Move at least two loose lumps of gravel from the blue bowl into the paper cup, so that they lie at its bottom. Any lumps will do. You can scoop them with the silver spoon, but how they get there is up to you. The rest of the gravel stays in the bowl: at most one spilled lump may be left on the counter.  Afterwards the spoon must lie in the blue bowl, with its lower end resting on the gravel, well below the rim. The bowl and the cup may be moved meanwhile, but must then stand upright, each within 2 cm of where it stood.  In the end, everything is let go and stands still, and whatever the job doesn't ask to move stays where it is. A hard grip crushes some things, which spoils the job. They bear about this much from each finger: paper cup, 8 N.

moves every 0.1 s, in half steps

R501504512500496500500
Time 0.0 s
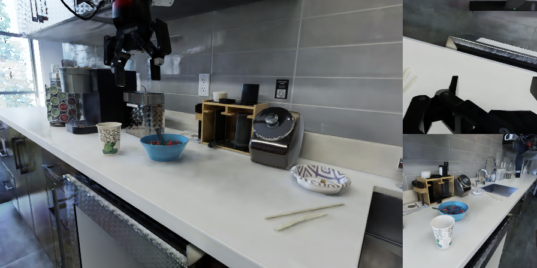C514 R469506360509598483412516545088e388434279

R501508522500492502500
R505518550502482502494
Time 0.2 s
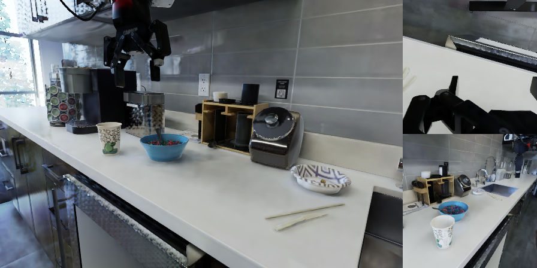C514 R469507361509598482412516544088e388434280

R508526576502474504494
R510524578502474504500
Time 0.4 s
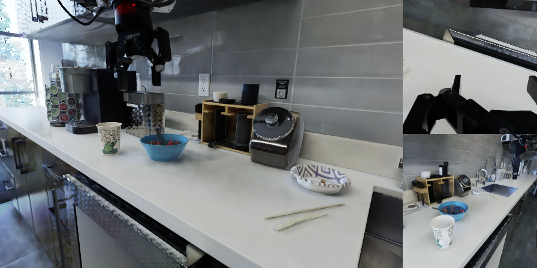C514 R469509366510598484409516538082e390433282

R511526586502472506494
R513526591504470508494
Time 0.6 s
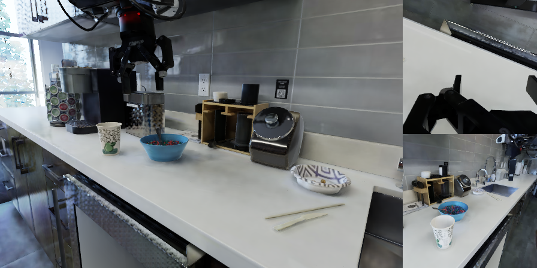C514 R469511371510598485406515532078e393431285

R513528599504468508500
R514530603504466508494
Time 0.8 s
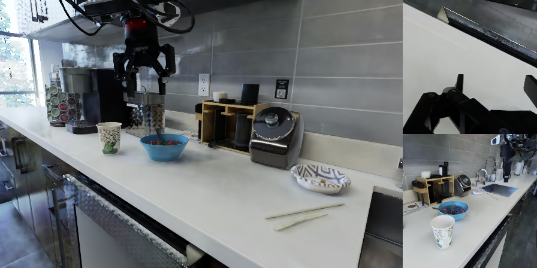C514 R469513378510599486404513524075e396430289

R514532605504466508494
R514532603504466508500
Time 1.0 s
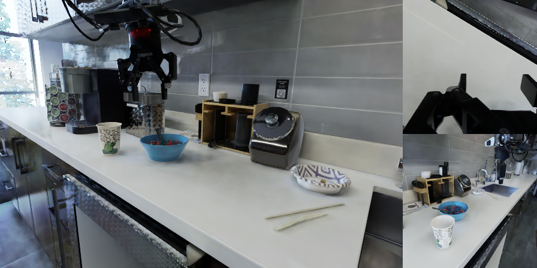C514 R470516385510599488402512516069e400429294

R514532603502466508495
R514530605502466508495
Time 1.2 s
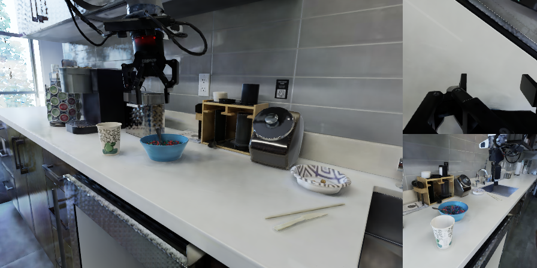C514 R470518392509599489401510508066e403429299

R516530605504466508500
R516530607504466508494
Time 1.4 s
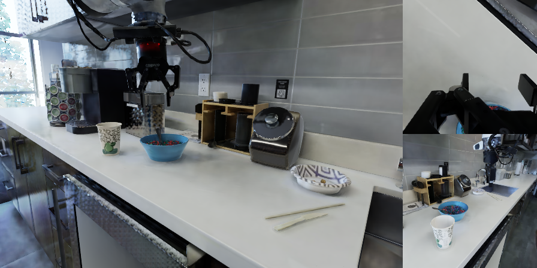C514 R470520397509599490400509502064e405429303

R516532607504466508494
R516532605504466508495
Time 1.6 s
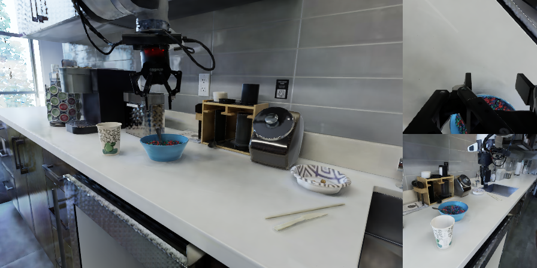C514 R471522404508599491400508494058e408429309

R516534607504466508494
R516534607504464506494
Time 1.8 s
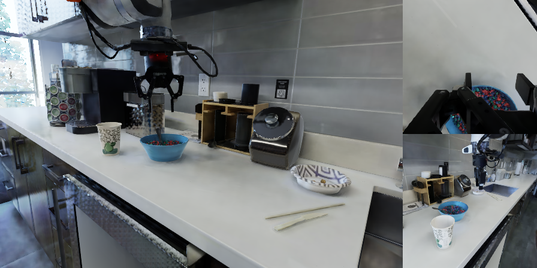C514 R472526413507599493402506484055e411430316

R514534607504464506494
R514538605504466506494
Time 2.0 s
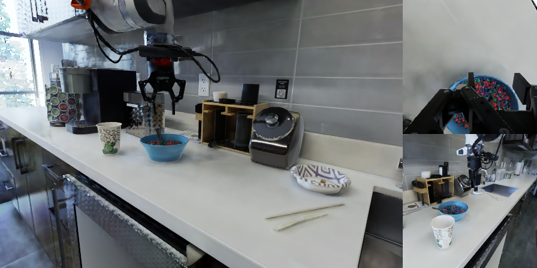C514 R472528419507600494403505475051e413432322

R512542606504466508494
R514544603504466508500
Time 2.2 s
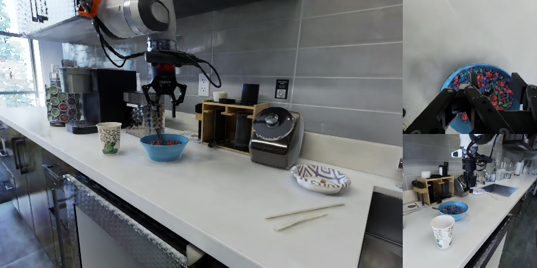C514 R473531426505600495405504467046e415433327

R513552601504464508500
R513558597504464508500
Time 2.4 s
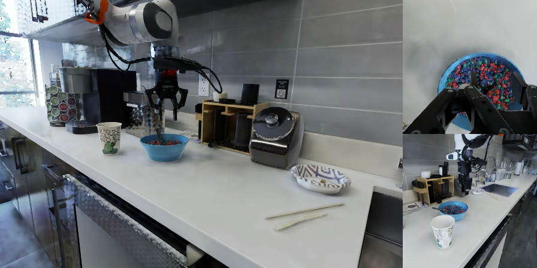C514 R473535432504600496409502459046e418436333

R511560592504466506500
R510544572504476506500
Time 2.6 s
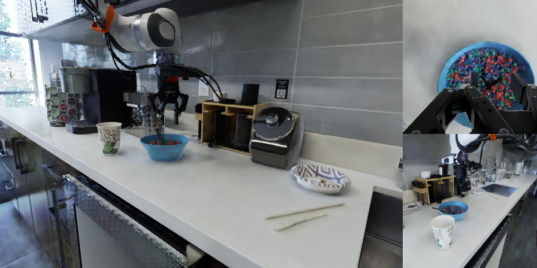C514 R474540438503600496412501452046e420438338

R509542560504478504500
R509536550504480504500
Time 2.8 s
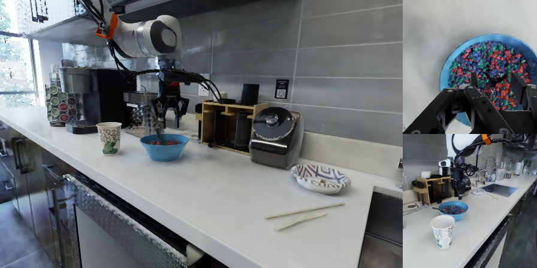C514 R474542441503600496414501449046e421440341

R508534544506482504500
R506532538506484506500
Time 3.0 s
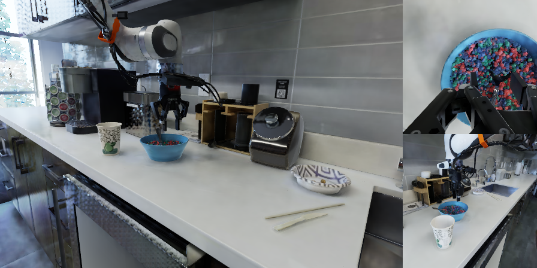C514 R474546444502600497417500445046e422442344

R506528532506486506500
R505522528504488504500
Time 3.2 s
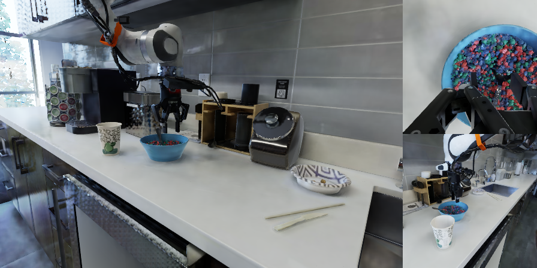C514 R474548445502600498418500442046e423443345

R507514522504492504500
R505512522504492504500
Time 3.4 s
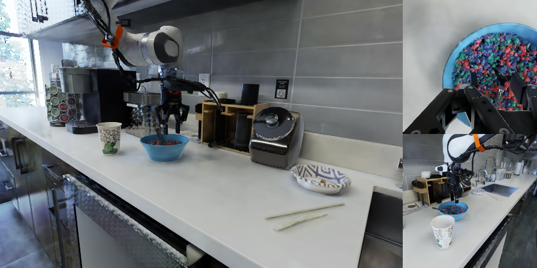C514 R474549446501600497419500441046e423444346

R505514520504492504500
R505516520504492504500
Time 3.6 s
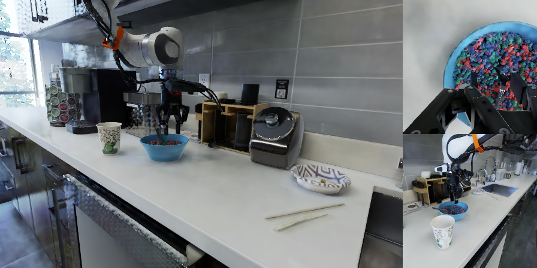C514 R475550447501600497420499440046e424445347

R503520518504492504500
R503516516504492502500
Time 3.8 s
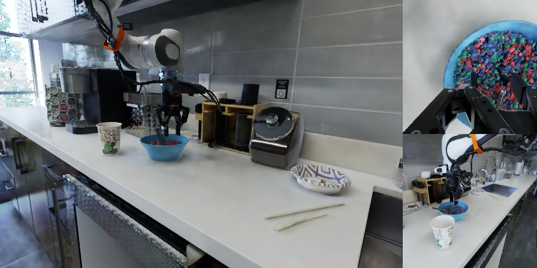C514 R475551447501600497421499439046e424445348

R503510514506494502500
R505504512506496502500
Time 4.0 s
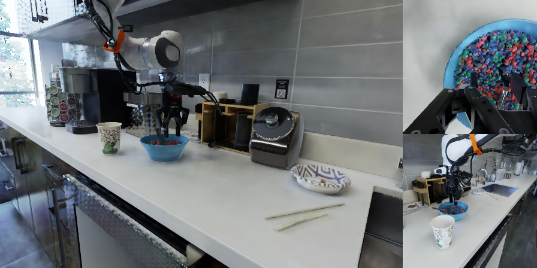C514 R475552448501600498422499438046e424446348

R505500510
R502500508
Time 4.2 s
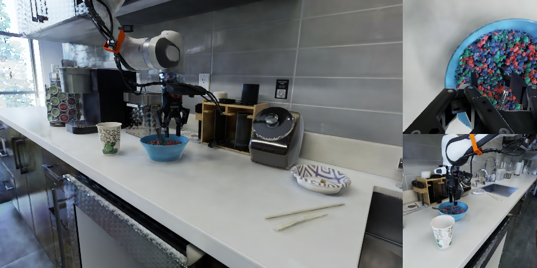C514 R475552448501600498422500438046e424446348

R502500508
R502500506
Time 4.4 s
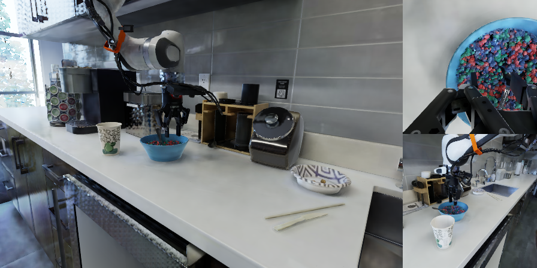C514 R475552449501600499422500437046e425446348

hold
hold
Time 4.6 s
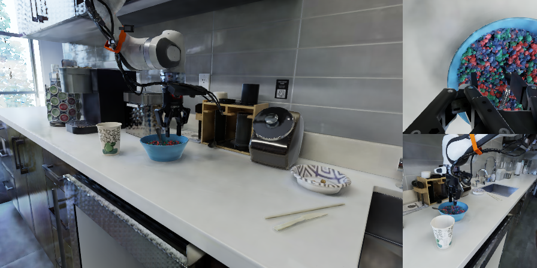C514 R475552449500600500422500437046e425446348

hold
hold
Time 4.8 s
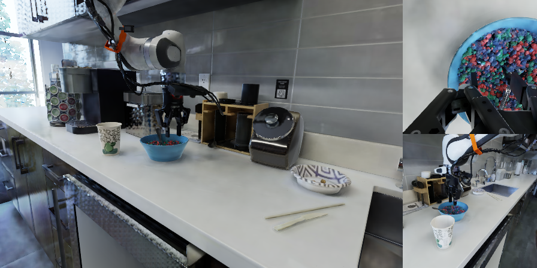C514 R475552449500600500423500437046e425446348

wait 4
R500510502498502500500
R500522504498504500500
R500536506
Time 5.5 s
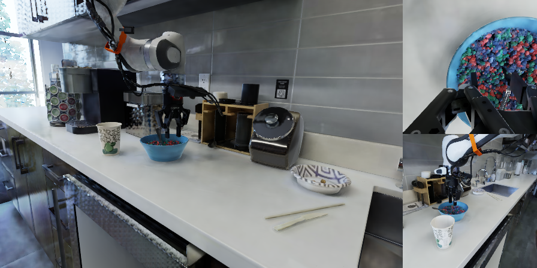C514 R475553449500600500423500437046e425446349

R502542508
R502540508
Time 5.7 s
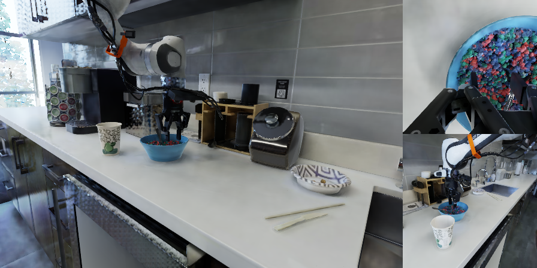C514 R475557449500600500423499437046e426448350

R502534506500506500500
R500522506500506500500
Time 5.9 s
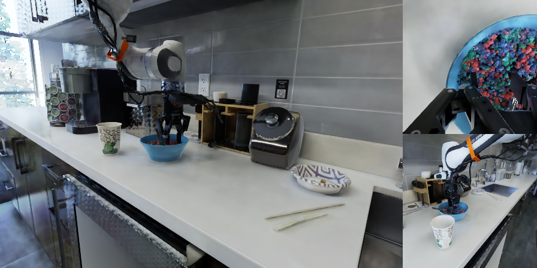C514 R475560450499600500423499437046e426449351

R500518504500506500500
R502514502
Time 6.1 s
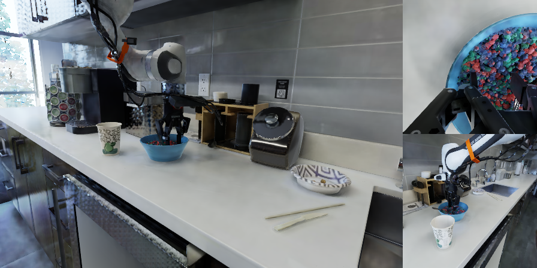C514 R475561450499600500422499437046e427449352

R502510502
R502510500
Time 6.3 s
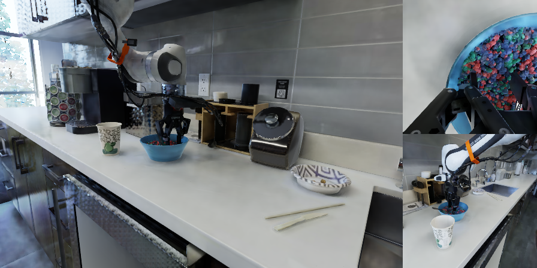C514 R475562450499600500422499437046e427449352

R500510500
R500512500
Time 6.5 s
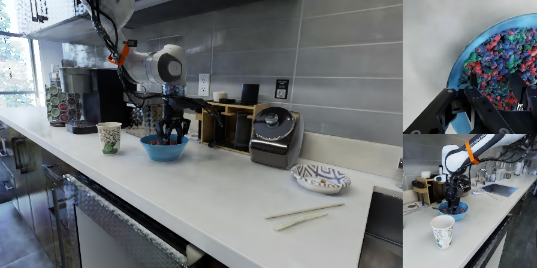C514 R475563450499600500422499437046e427450352

R500512500
R500508500
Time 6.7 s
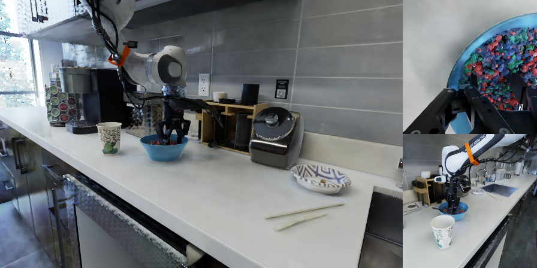C514 R475563450499600500422499437046e427450353

R500504500
hold
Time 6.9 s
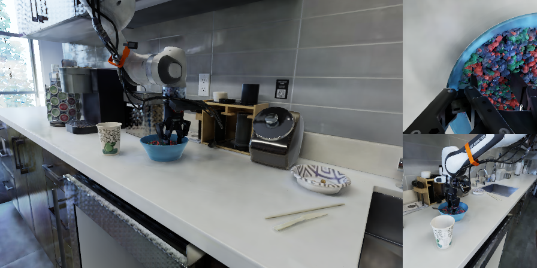C514 R475564450499600500422499437046e427450353

hold
hold
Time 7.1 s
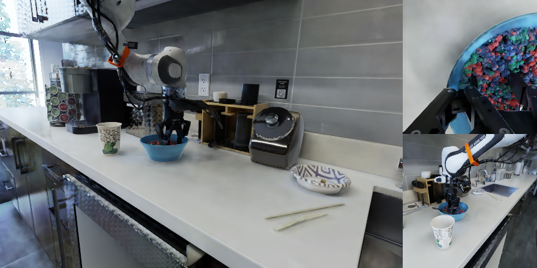C514 R475564450499600500422499438046e427450353

hold
R500500498500502498460
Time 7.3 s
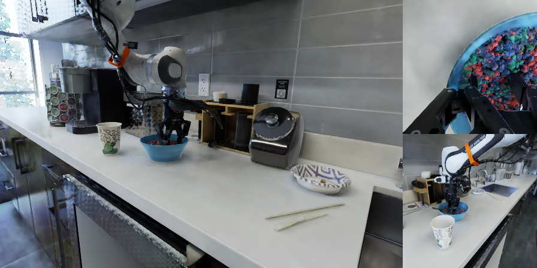C514 R475564450499600500421499439044e427450353

R500500498500502498460
R498500498500500498460
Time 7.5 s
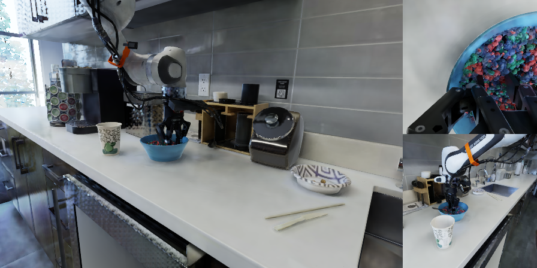C514 R476564451499600500421499439027e427450353

R498500498500500498468
R498500496500498498478
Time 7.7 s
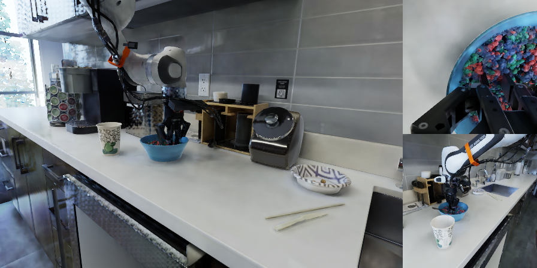C514 R476564451499600500421499439023e427450353

R498500496500498498478
R498500496500498498478
R500500494
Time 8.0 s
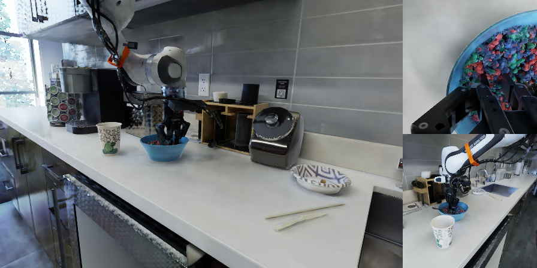C514 R475564451499600500421500439023e427450353

R500500494
R500500494
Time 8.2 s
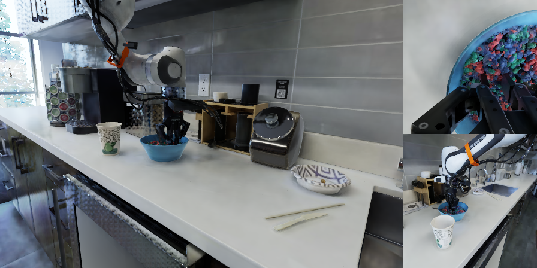C514 R475564451500600500421500439023e427450353

R500500494
R500500494
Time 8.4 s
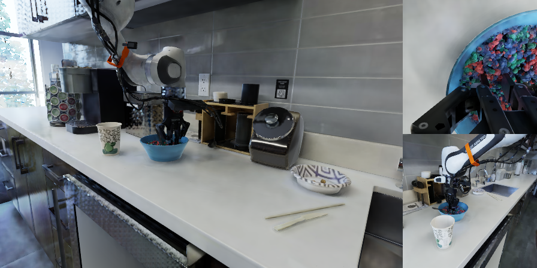C514 R475564451500600500421500439023e427450353

R500500494
R500500494
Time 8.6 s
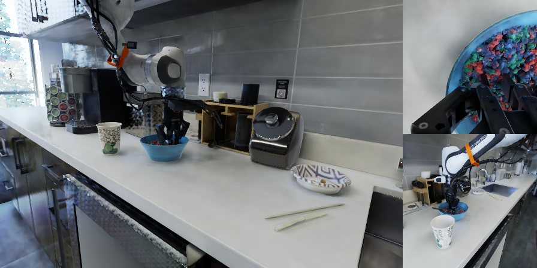C514 R475564451500600501421501438023e427450352

R500500494
hold
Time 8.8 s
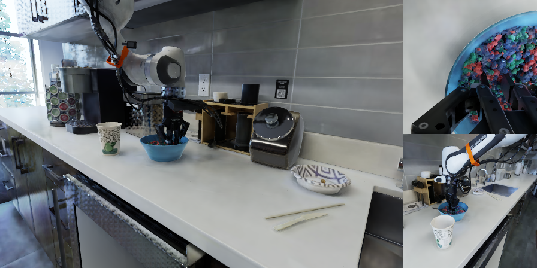C514 R475564450500600500421501438022e427450352

hold
hold
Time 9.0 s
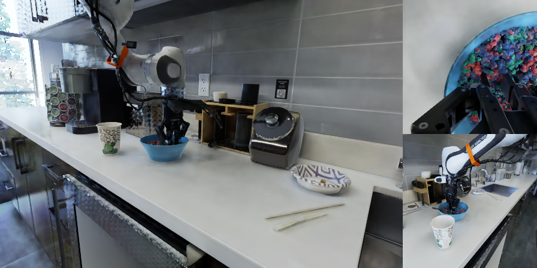C514 R475564450500600500421500438022e427450352

R502488500
R502474500
R498442500
R494412500
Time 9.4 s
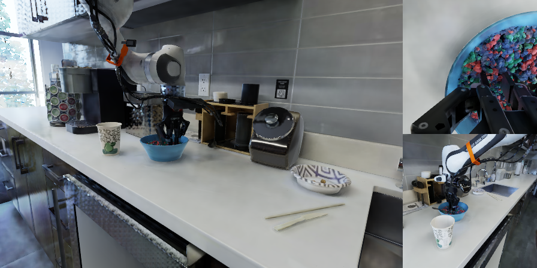C514 R475561450501600501421501438022e426449351

R476380499
R458360502
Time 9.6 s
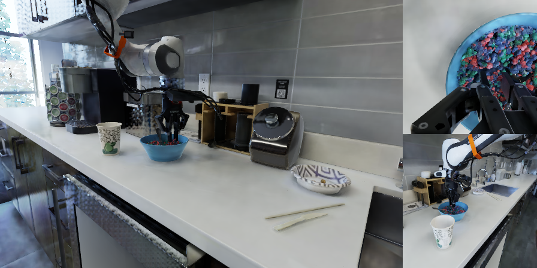C514 R474554450501600501421501438022e425446348

R424364506
R396380510
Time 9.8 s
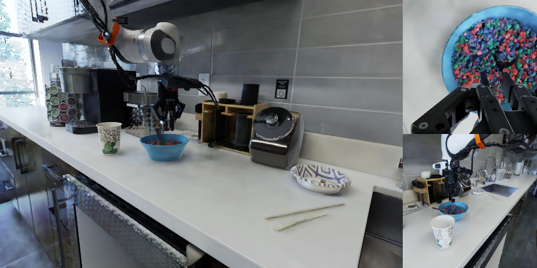C514 R469544450501600501421501438022e422443345

R388416510
R388448506
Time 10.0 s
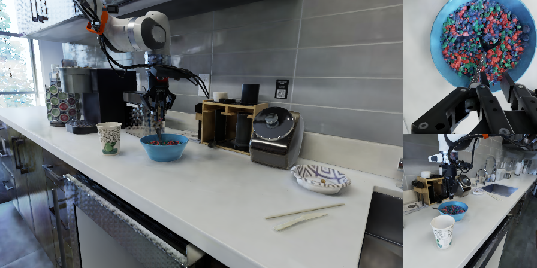C514 R462538451501600502421501438022e419441343

R396472502
R432486498
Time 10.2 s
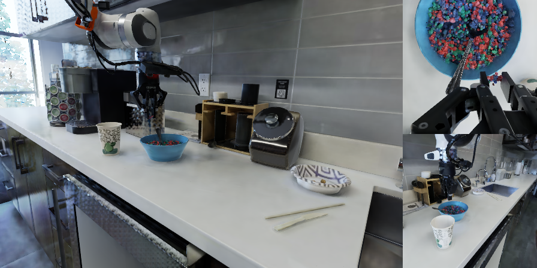C514 R454536452501600501422501438022e417439341

R434486496
R430484498
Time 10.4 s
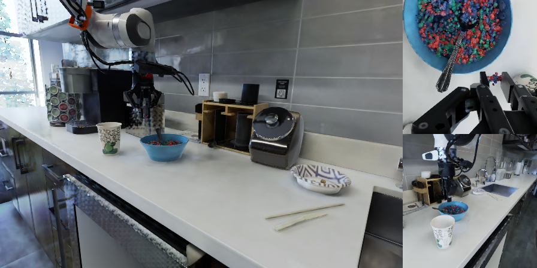C514 R448536452500600501421501438022e415439340

R416482500
R432482502
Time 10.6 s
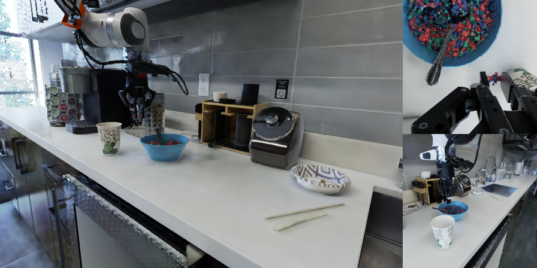C514 R443535452500600501421501438022e414438340

R426482502
R424482500
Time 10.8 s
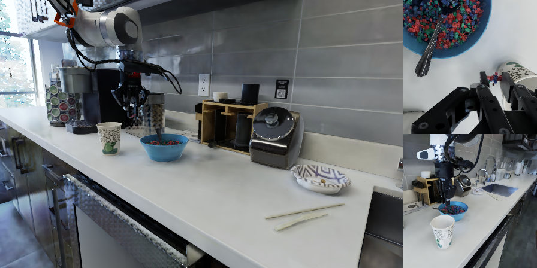C514 R436535452500600501421501438022e412437339

R418484500
R434484502
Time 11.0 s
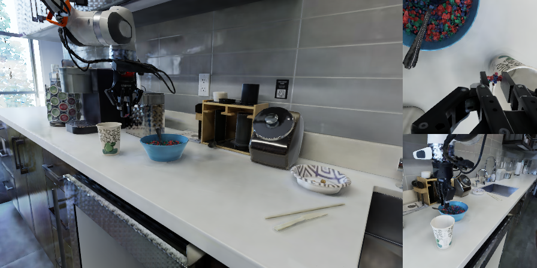C514 R430535452500600500421500438022e411437338

R440488503
R448490503
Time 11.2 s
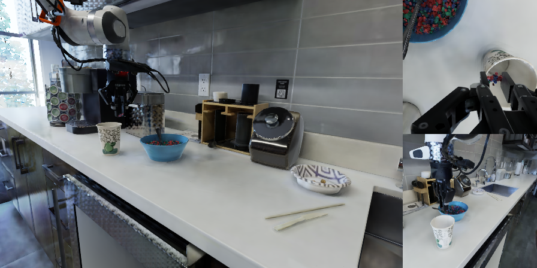C514 R426534452500600500421500438022e410437338

R452494505
R456494504
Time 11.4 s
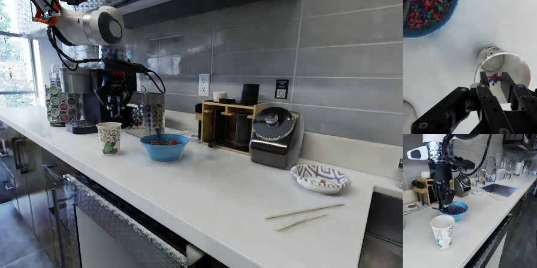C514 R422535452500600500421500438022e409436338

R464494506
R470492508
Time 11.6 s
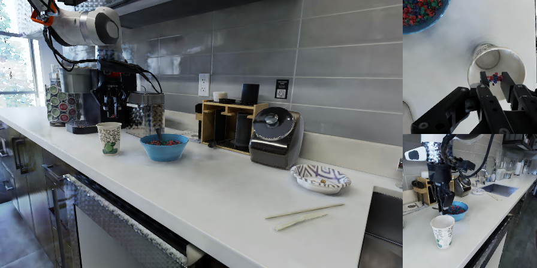C514 R419535452500600499421500438022e409436338

R480490507
R482490509
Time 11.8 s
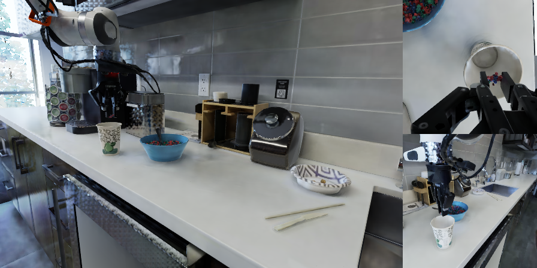C514 R418536452500600499421500438022e408436338

R482492509
R481494511
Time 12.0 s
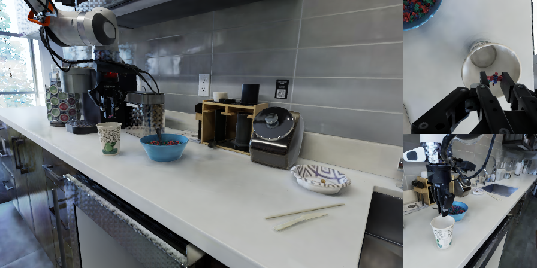C514 R417536452500600499421499438022e408436338

R479496511
R483494511
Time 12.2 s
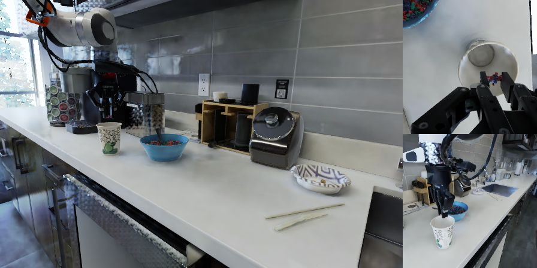C514 R416536451500600499421499438022e408436338

R489492513
R495492514
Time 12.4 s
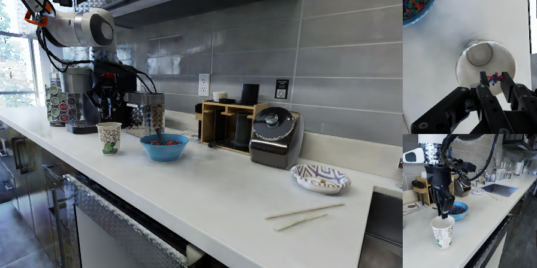C514 R415536451500600498421499438022e408436338

R497490514
R497490514
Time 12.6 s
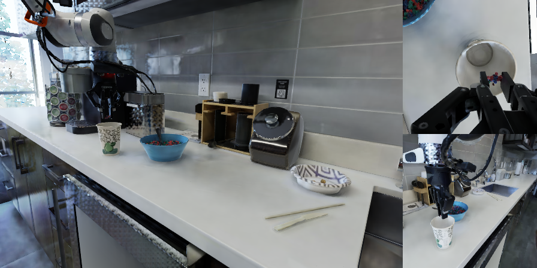C514 R415536451500600499421499438022e408436338

R497490514
R497490512
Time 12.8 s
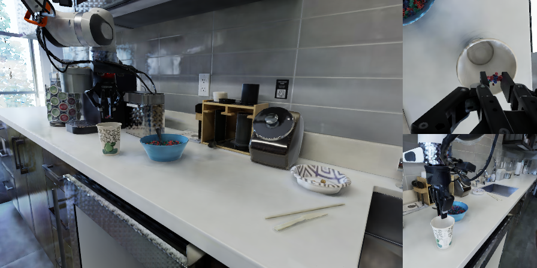C514 R415536452500600499421500438022e408436338

R499492510
R500494508
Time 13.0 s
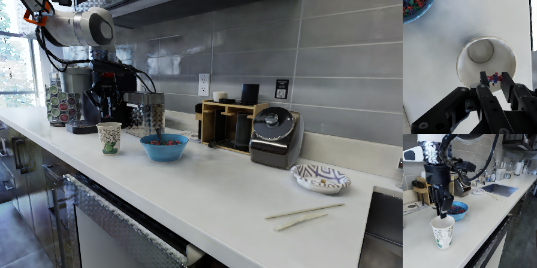C514 R414536452500600500421500438022e408436337

R500496506
R502498504
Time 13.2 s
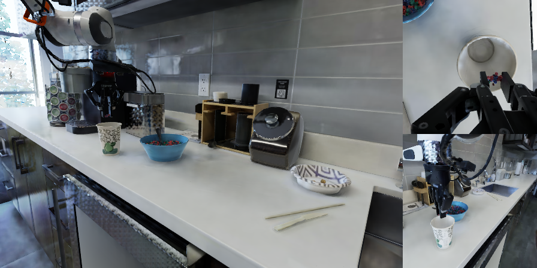C514 R414535453500600500421501438022e408436337

hold
hold
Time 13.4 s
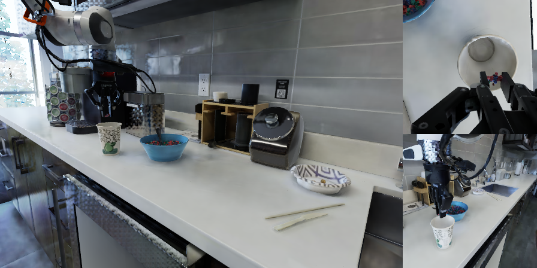C514 R414535453500600501421501439022e408436337

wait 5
R502514498
R504526496
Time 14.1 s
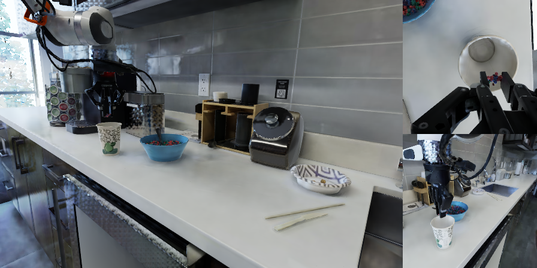C514 R415535453500600500421500439022e408436338

R506548494
R506560494
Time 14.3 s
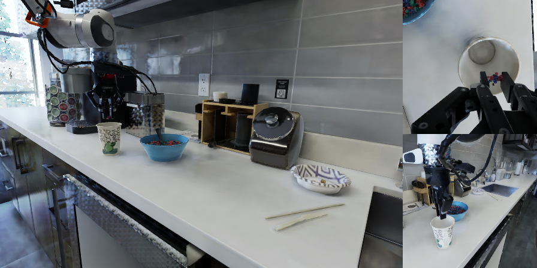C514 R415537452500600500421500439022e408437338

R506566494
R504550492
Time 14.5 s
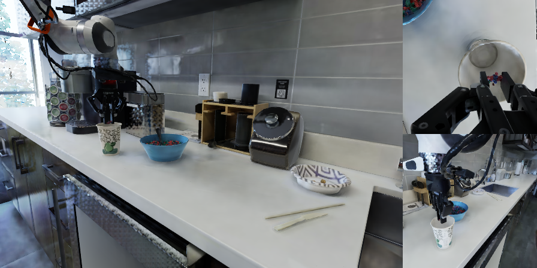C514 R415543452500600499421499439022e409438340

R502542494
R500534494
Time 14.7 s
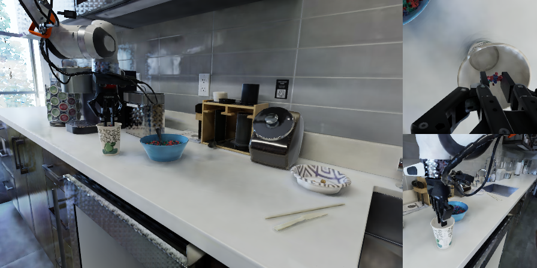C514 R416546452500600499421499439022e409438341

R500530494
R500528494
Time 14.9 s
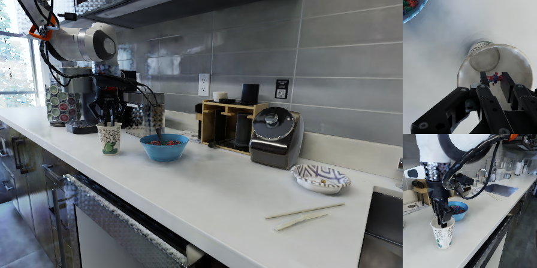C514 R415547452500600499421499439022e409438342

R502526494
R502524496
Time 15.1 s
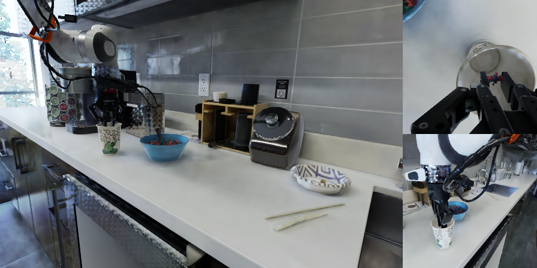C514 R415549452500600499421499439022e409439342

R502524496
R502522496
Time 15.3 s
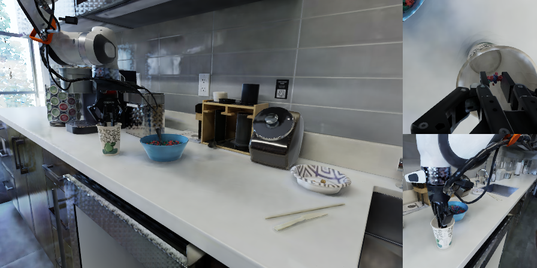C514 R415550452500600499421499438022e409439343

R502522494
R502516494
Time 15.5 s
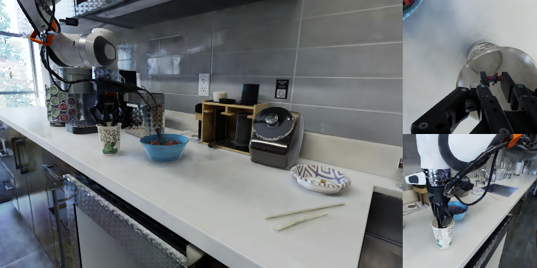C514 R415551452500600499421499438022e409439343

R502512494
R502508494
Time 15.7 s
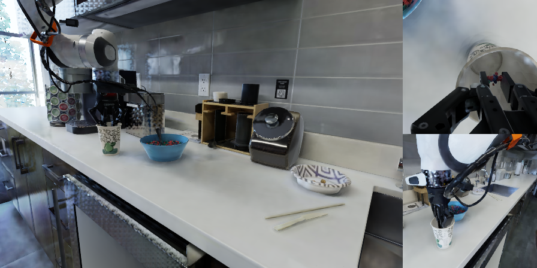C514 R415552452500600499421499438022e410439343

R502506494
R502506494
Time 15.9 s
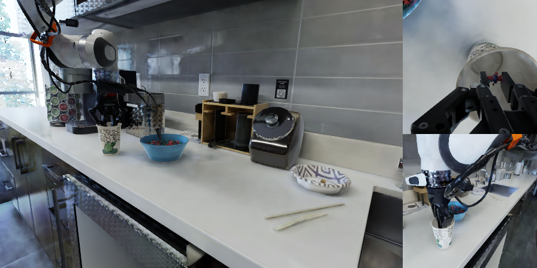C514 R415552452500600499421499438022e410439343

R502506494
R502502494
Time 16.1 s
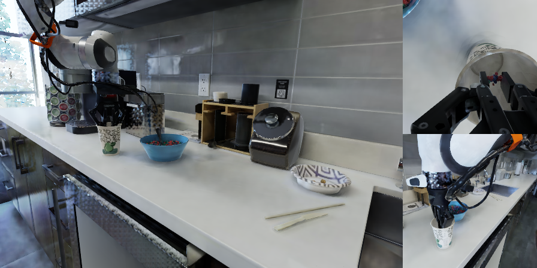C514 R415553452500600500421500438022e410439343

R502498494
R502496494
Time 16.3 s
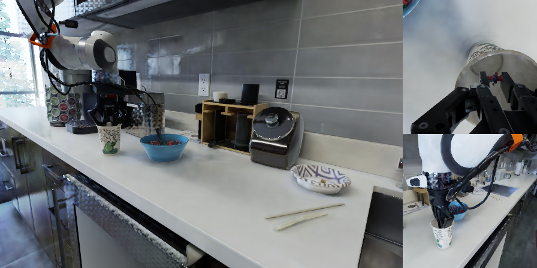C514 R415553452500600500421500438022e410439343

R502496494
R502496496
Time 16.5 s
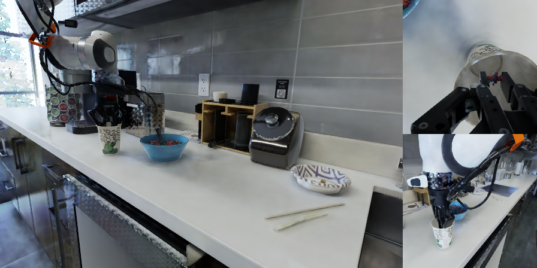C514 R415553452500600500421500438022e409439343

R502496498
hold
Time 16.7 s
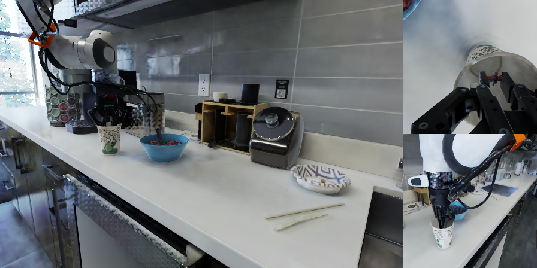C514 R416553451500600500421500439022e409439342

hold
hold
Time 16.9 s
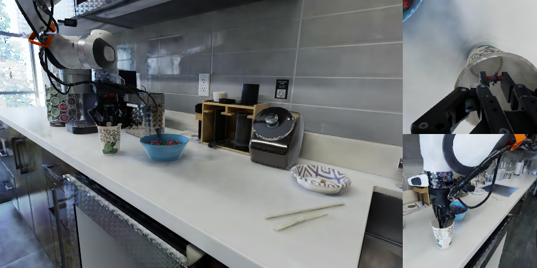C514 R416553451500600500421500439022e409439342

hold
R498500500498500500514
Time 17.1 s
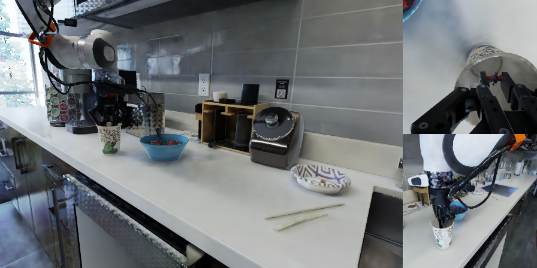C514 R416553451500600500421500439022e409439342

R498500502498500500507
R498500500498500500507
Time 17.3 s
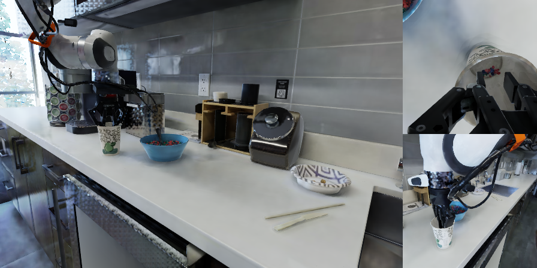C514 R416553451500600500421500439030e409439342

hold
hold
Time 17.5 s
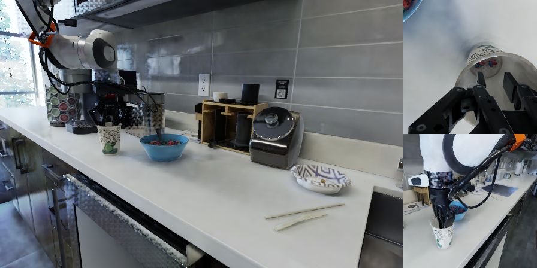C514 R416553451500600500421500439029e409439342

hold
hold
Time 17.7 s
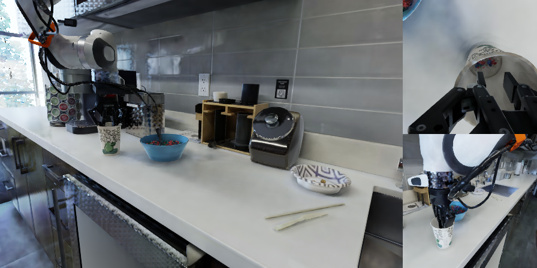C514 R416553451500600500421500439029e409439342

hold
hold
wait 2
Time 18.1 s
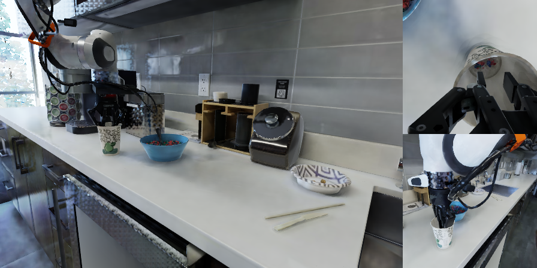C514 R416553451500600500421500439029e409439342

R500490504
R500480504
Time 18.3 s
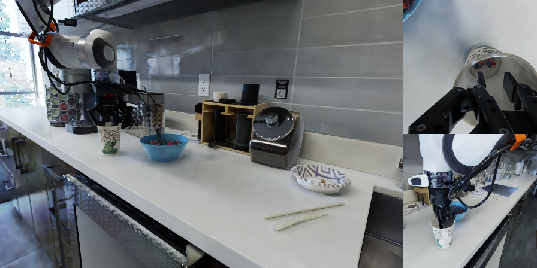C514 R416552451500600499421500439029e409439342

R500450504
R500426502
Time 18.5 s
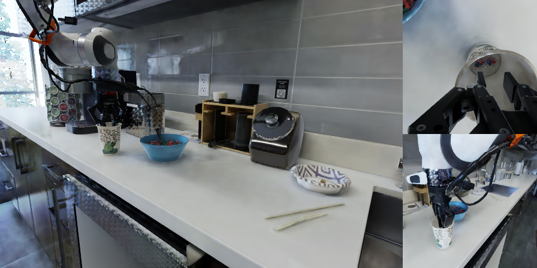C514 R416550452501600499421500439029e409439342

R492394504
R482374509
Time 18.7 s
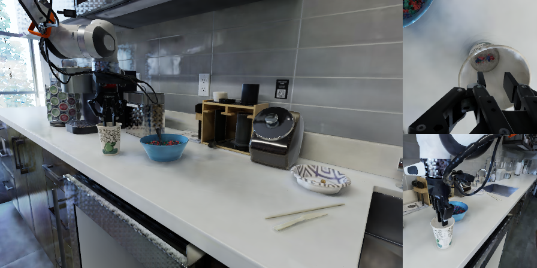C514 R416542452501600499421500439029e409438340

R469378516
R457392520
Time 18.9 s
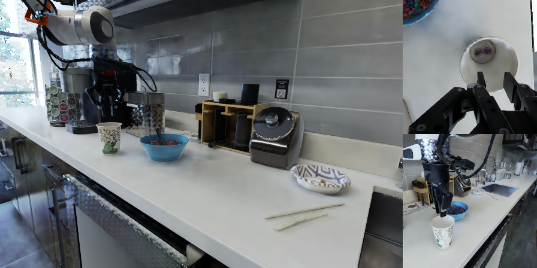C514 R415532453502600499421501439029e408436338

R457424520502500504540
R463452518500500504540
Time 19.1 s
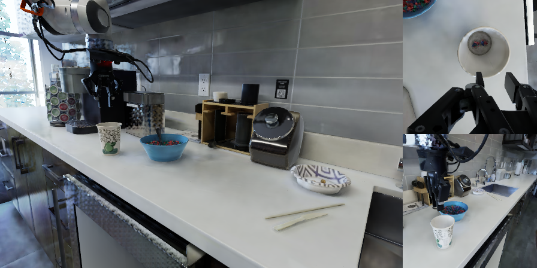C514 R412526454502600500421502439037e407436337

R475480511500500506540
R484494507500500506540
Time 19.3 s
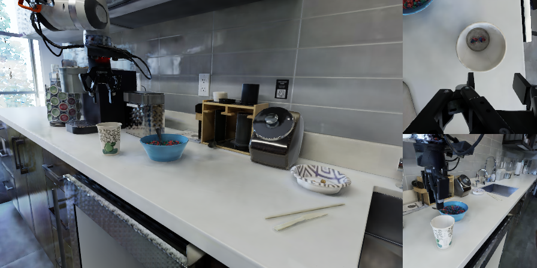C514 R411524455502600500421502439057e407436337

R490502507500500506536
R490504505498500506526
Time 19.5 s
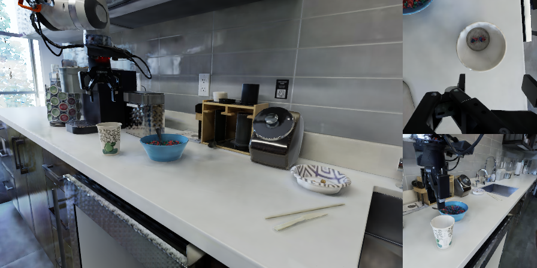C514 R411524455502600500421502439076e407436337

R490504505498500506517
R490504507500500506507
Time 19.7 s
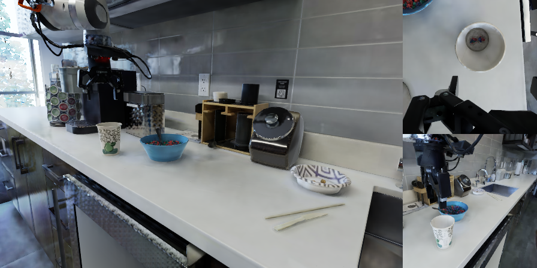C514 R410524455502600500421501439088e407436337

R490504507
R494504506
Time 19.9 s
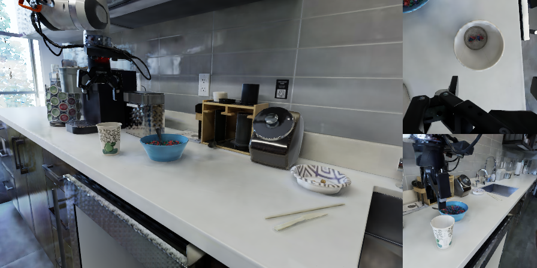C514 R409524455501600499421500439088e407436338

R498502504
hold
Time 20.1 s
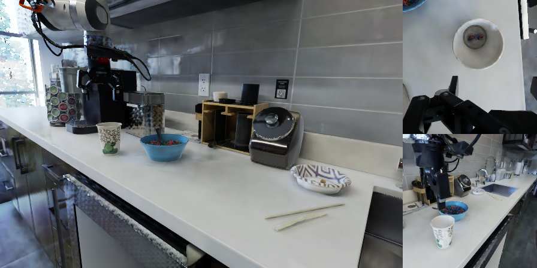C514 R409524455500600499421500439088e407436338

hold
hold
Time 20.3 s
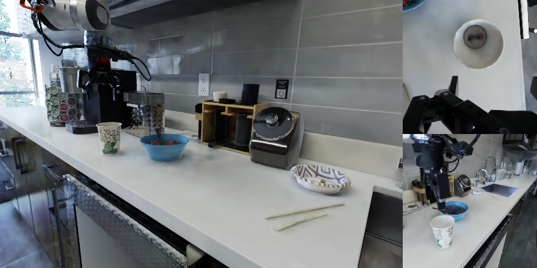C514 R409524455500600499421499439088e407436338

hold
hold
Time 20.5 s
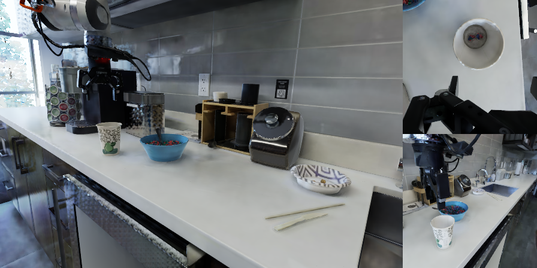C514 R409524455500600499421499439088e407436338

hold
hold
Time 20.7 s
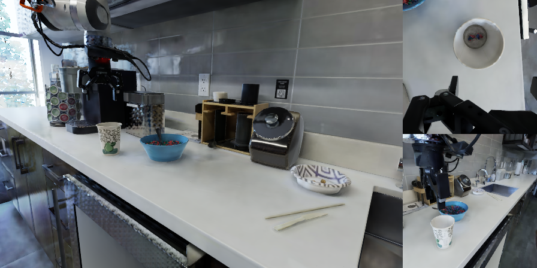C514 R409524455500600499421499439088e407436338

hold
hold
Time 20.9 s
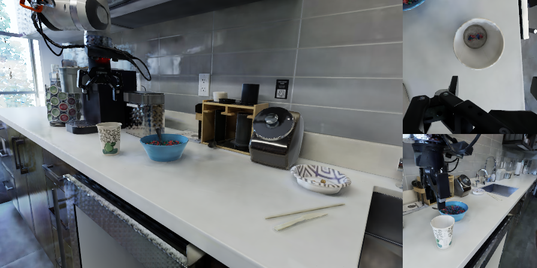C514 R409524455500600499421499439088e407436338

hold
hold
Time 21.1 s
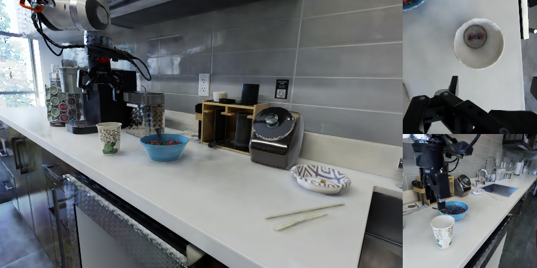C514 R409524456500600500421499439088e407436338

hold
hold
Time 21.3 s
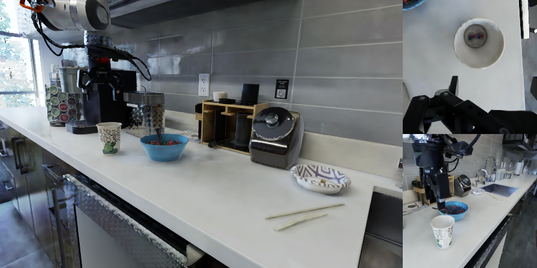C514 R409524456500600500421500439088e407436338

hold
hold
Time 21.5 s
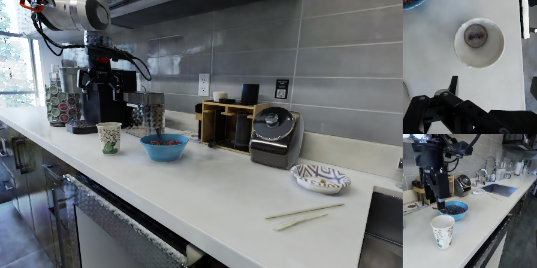C514 R409524456500600500421500439088e407436338

done
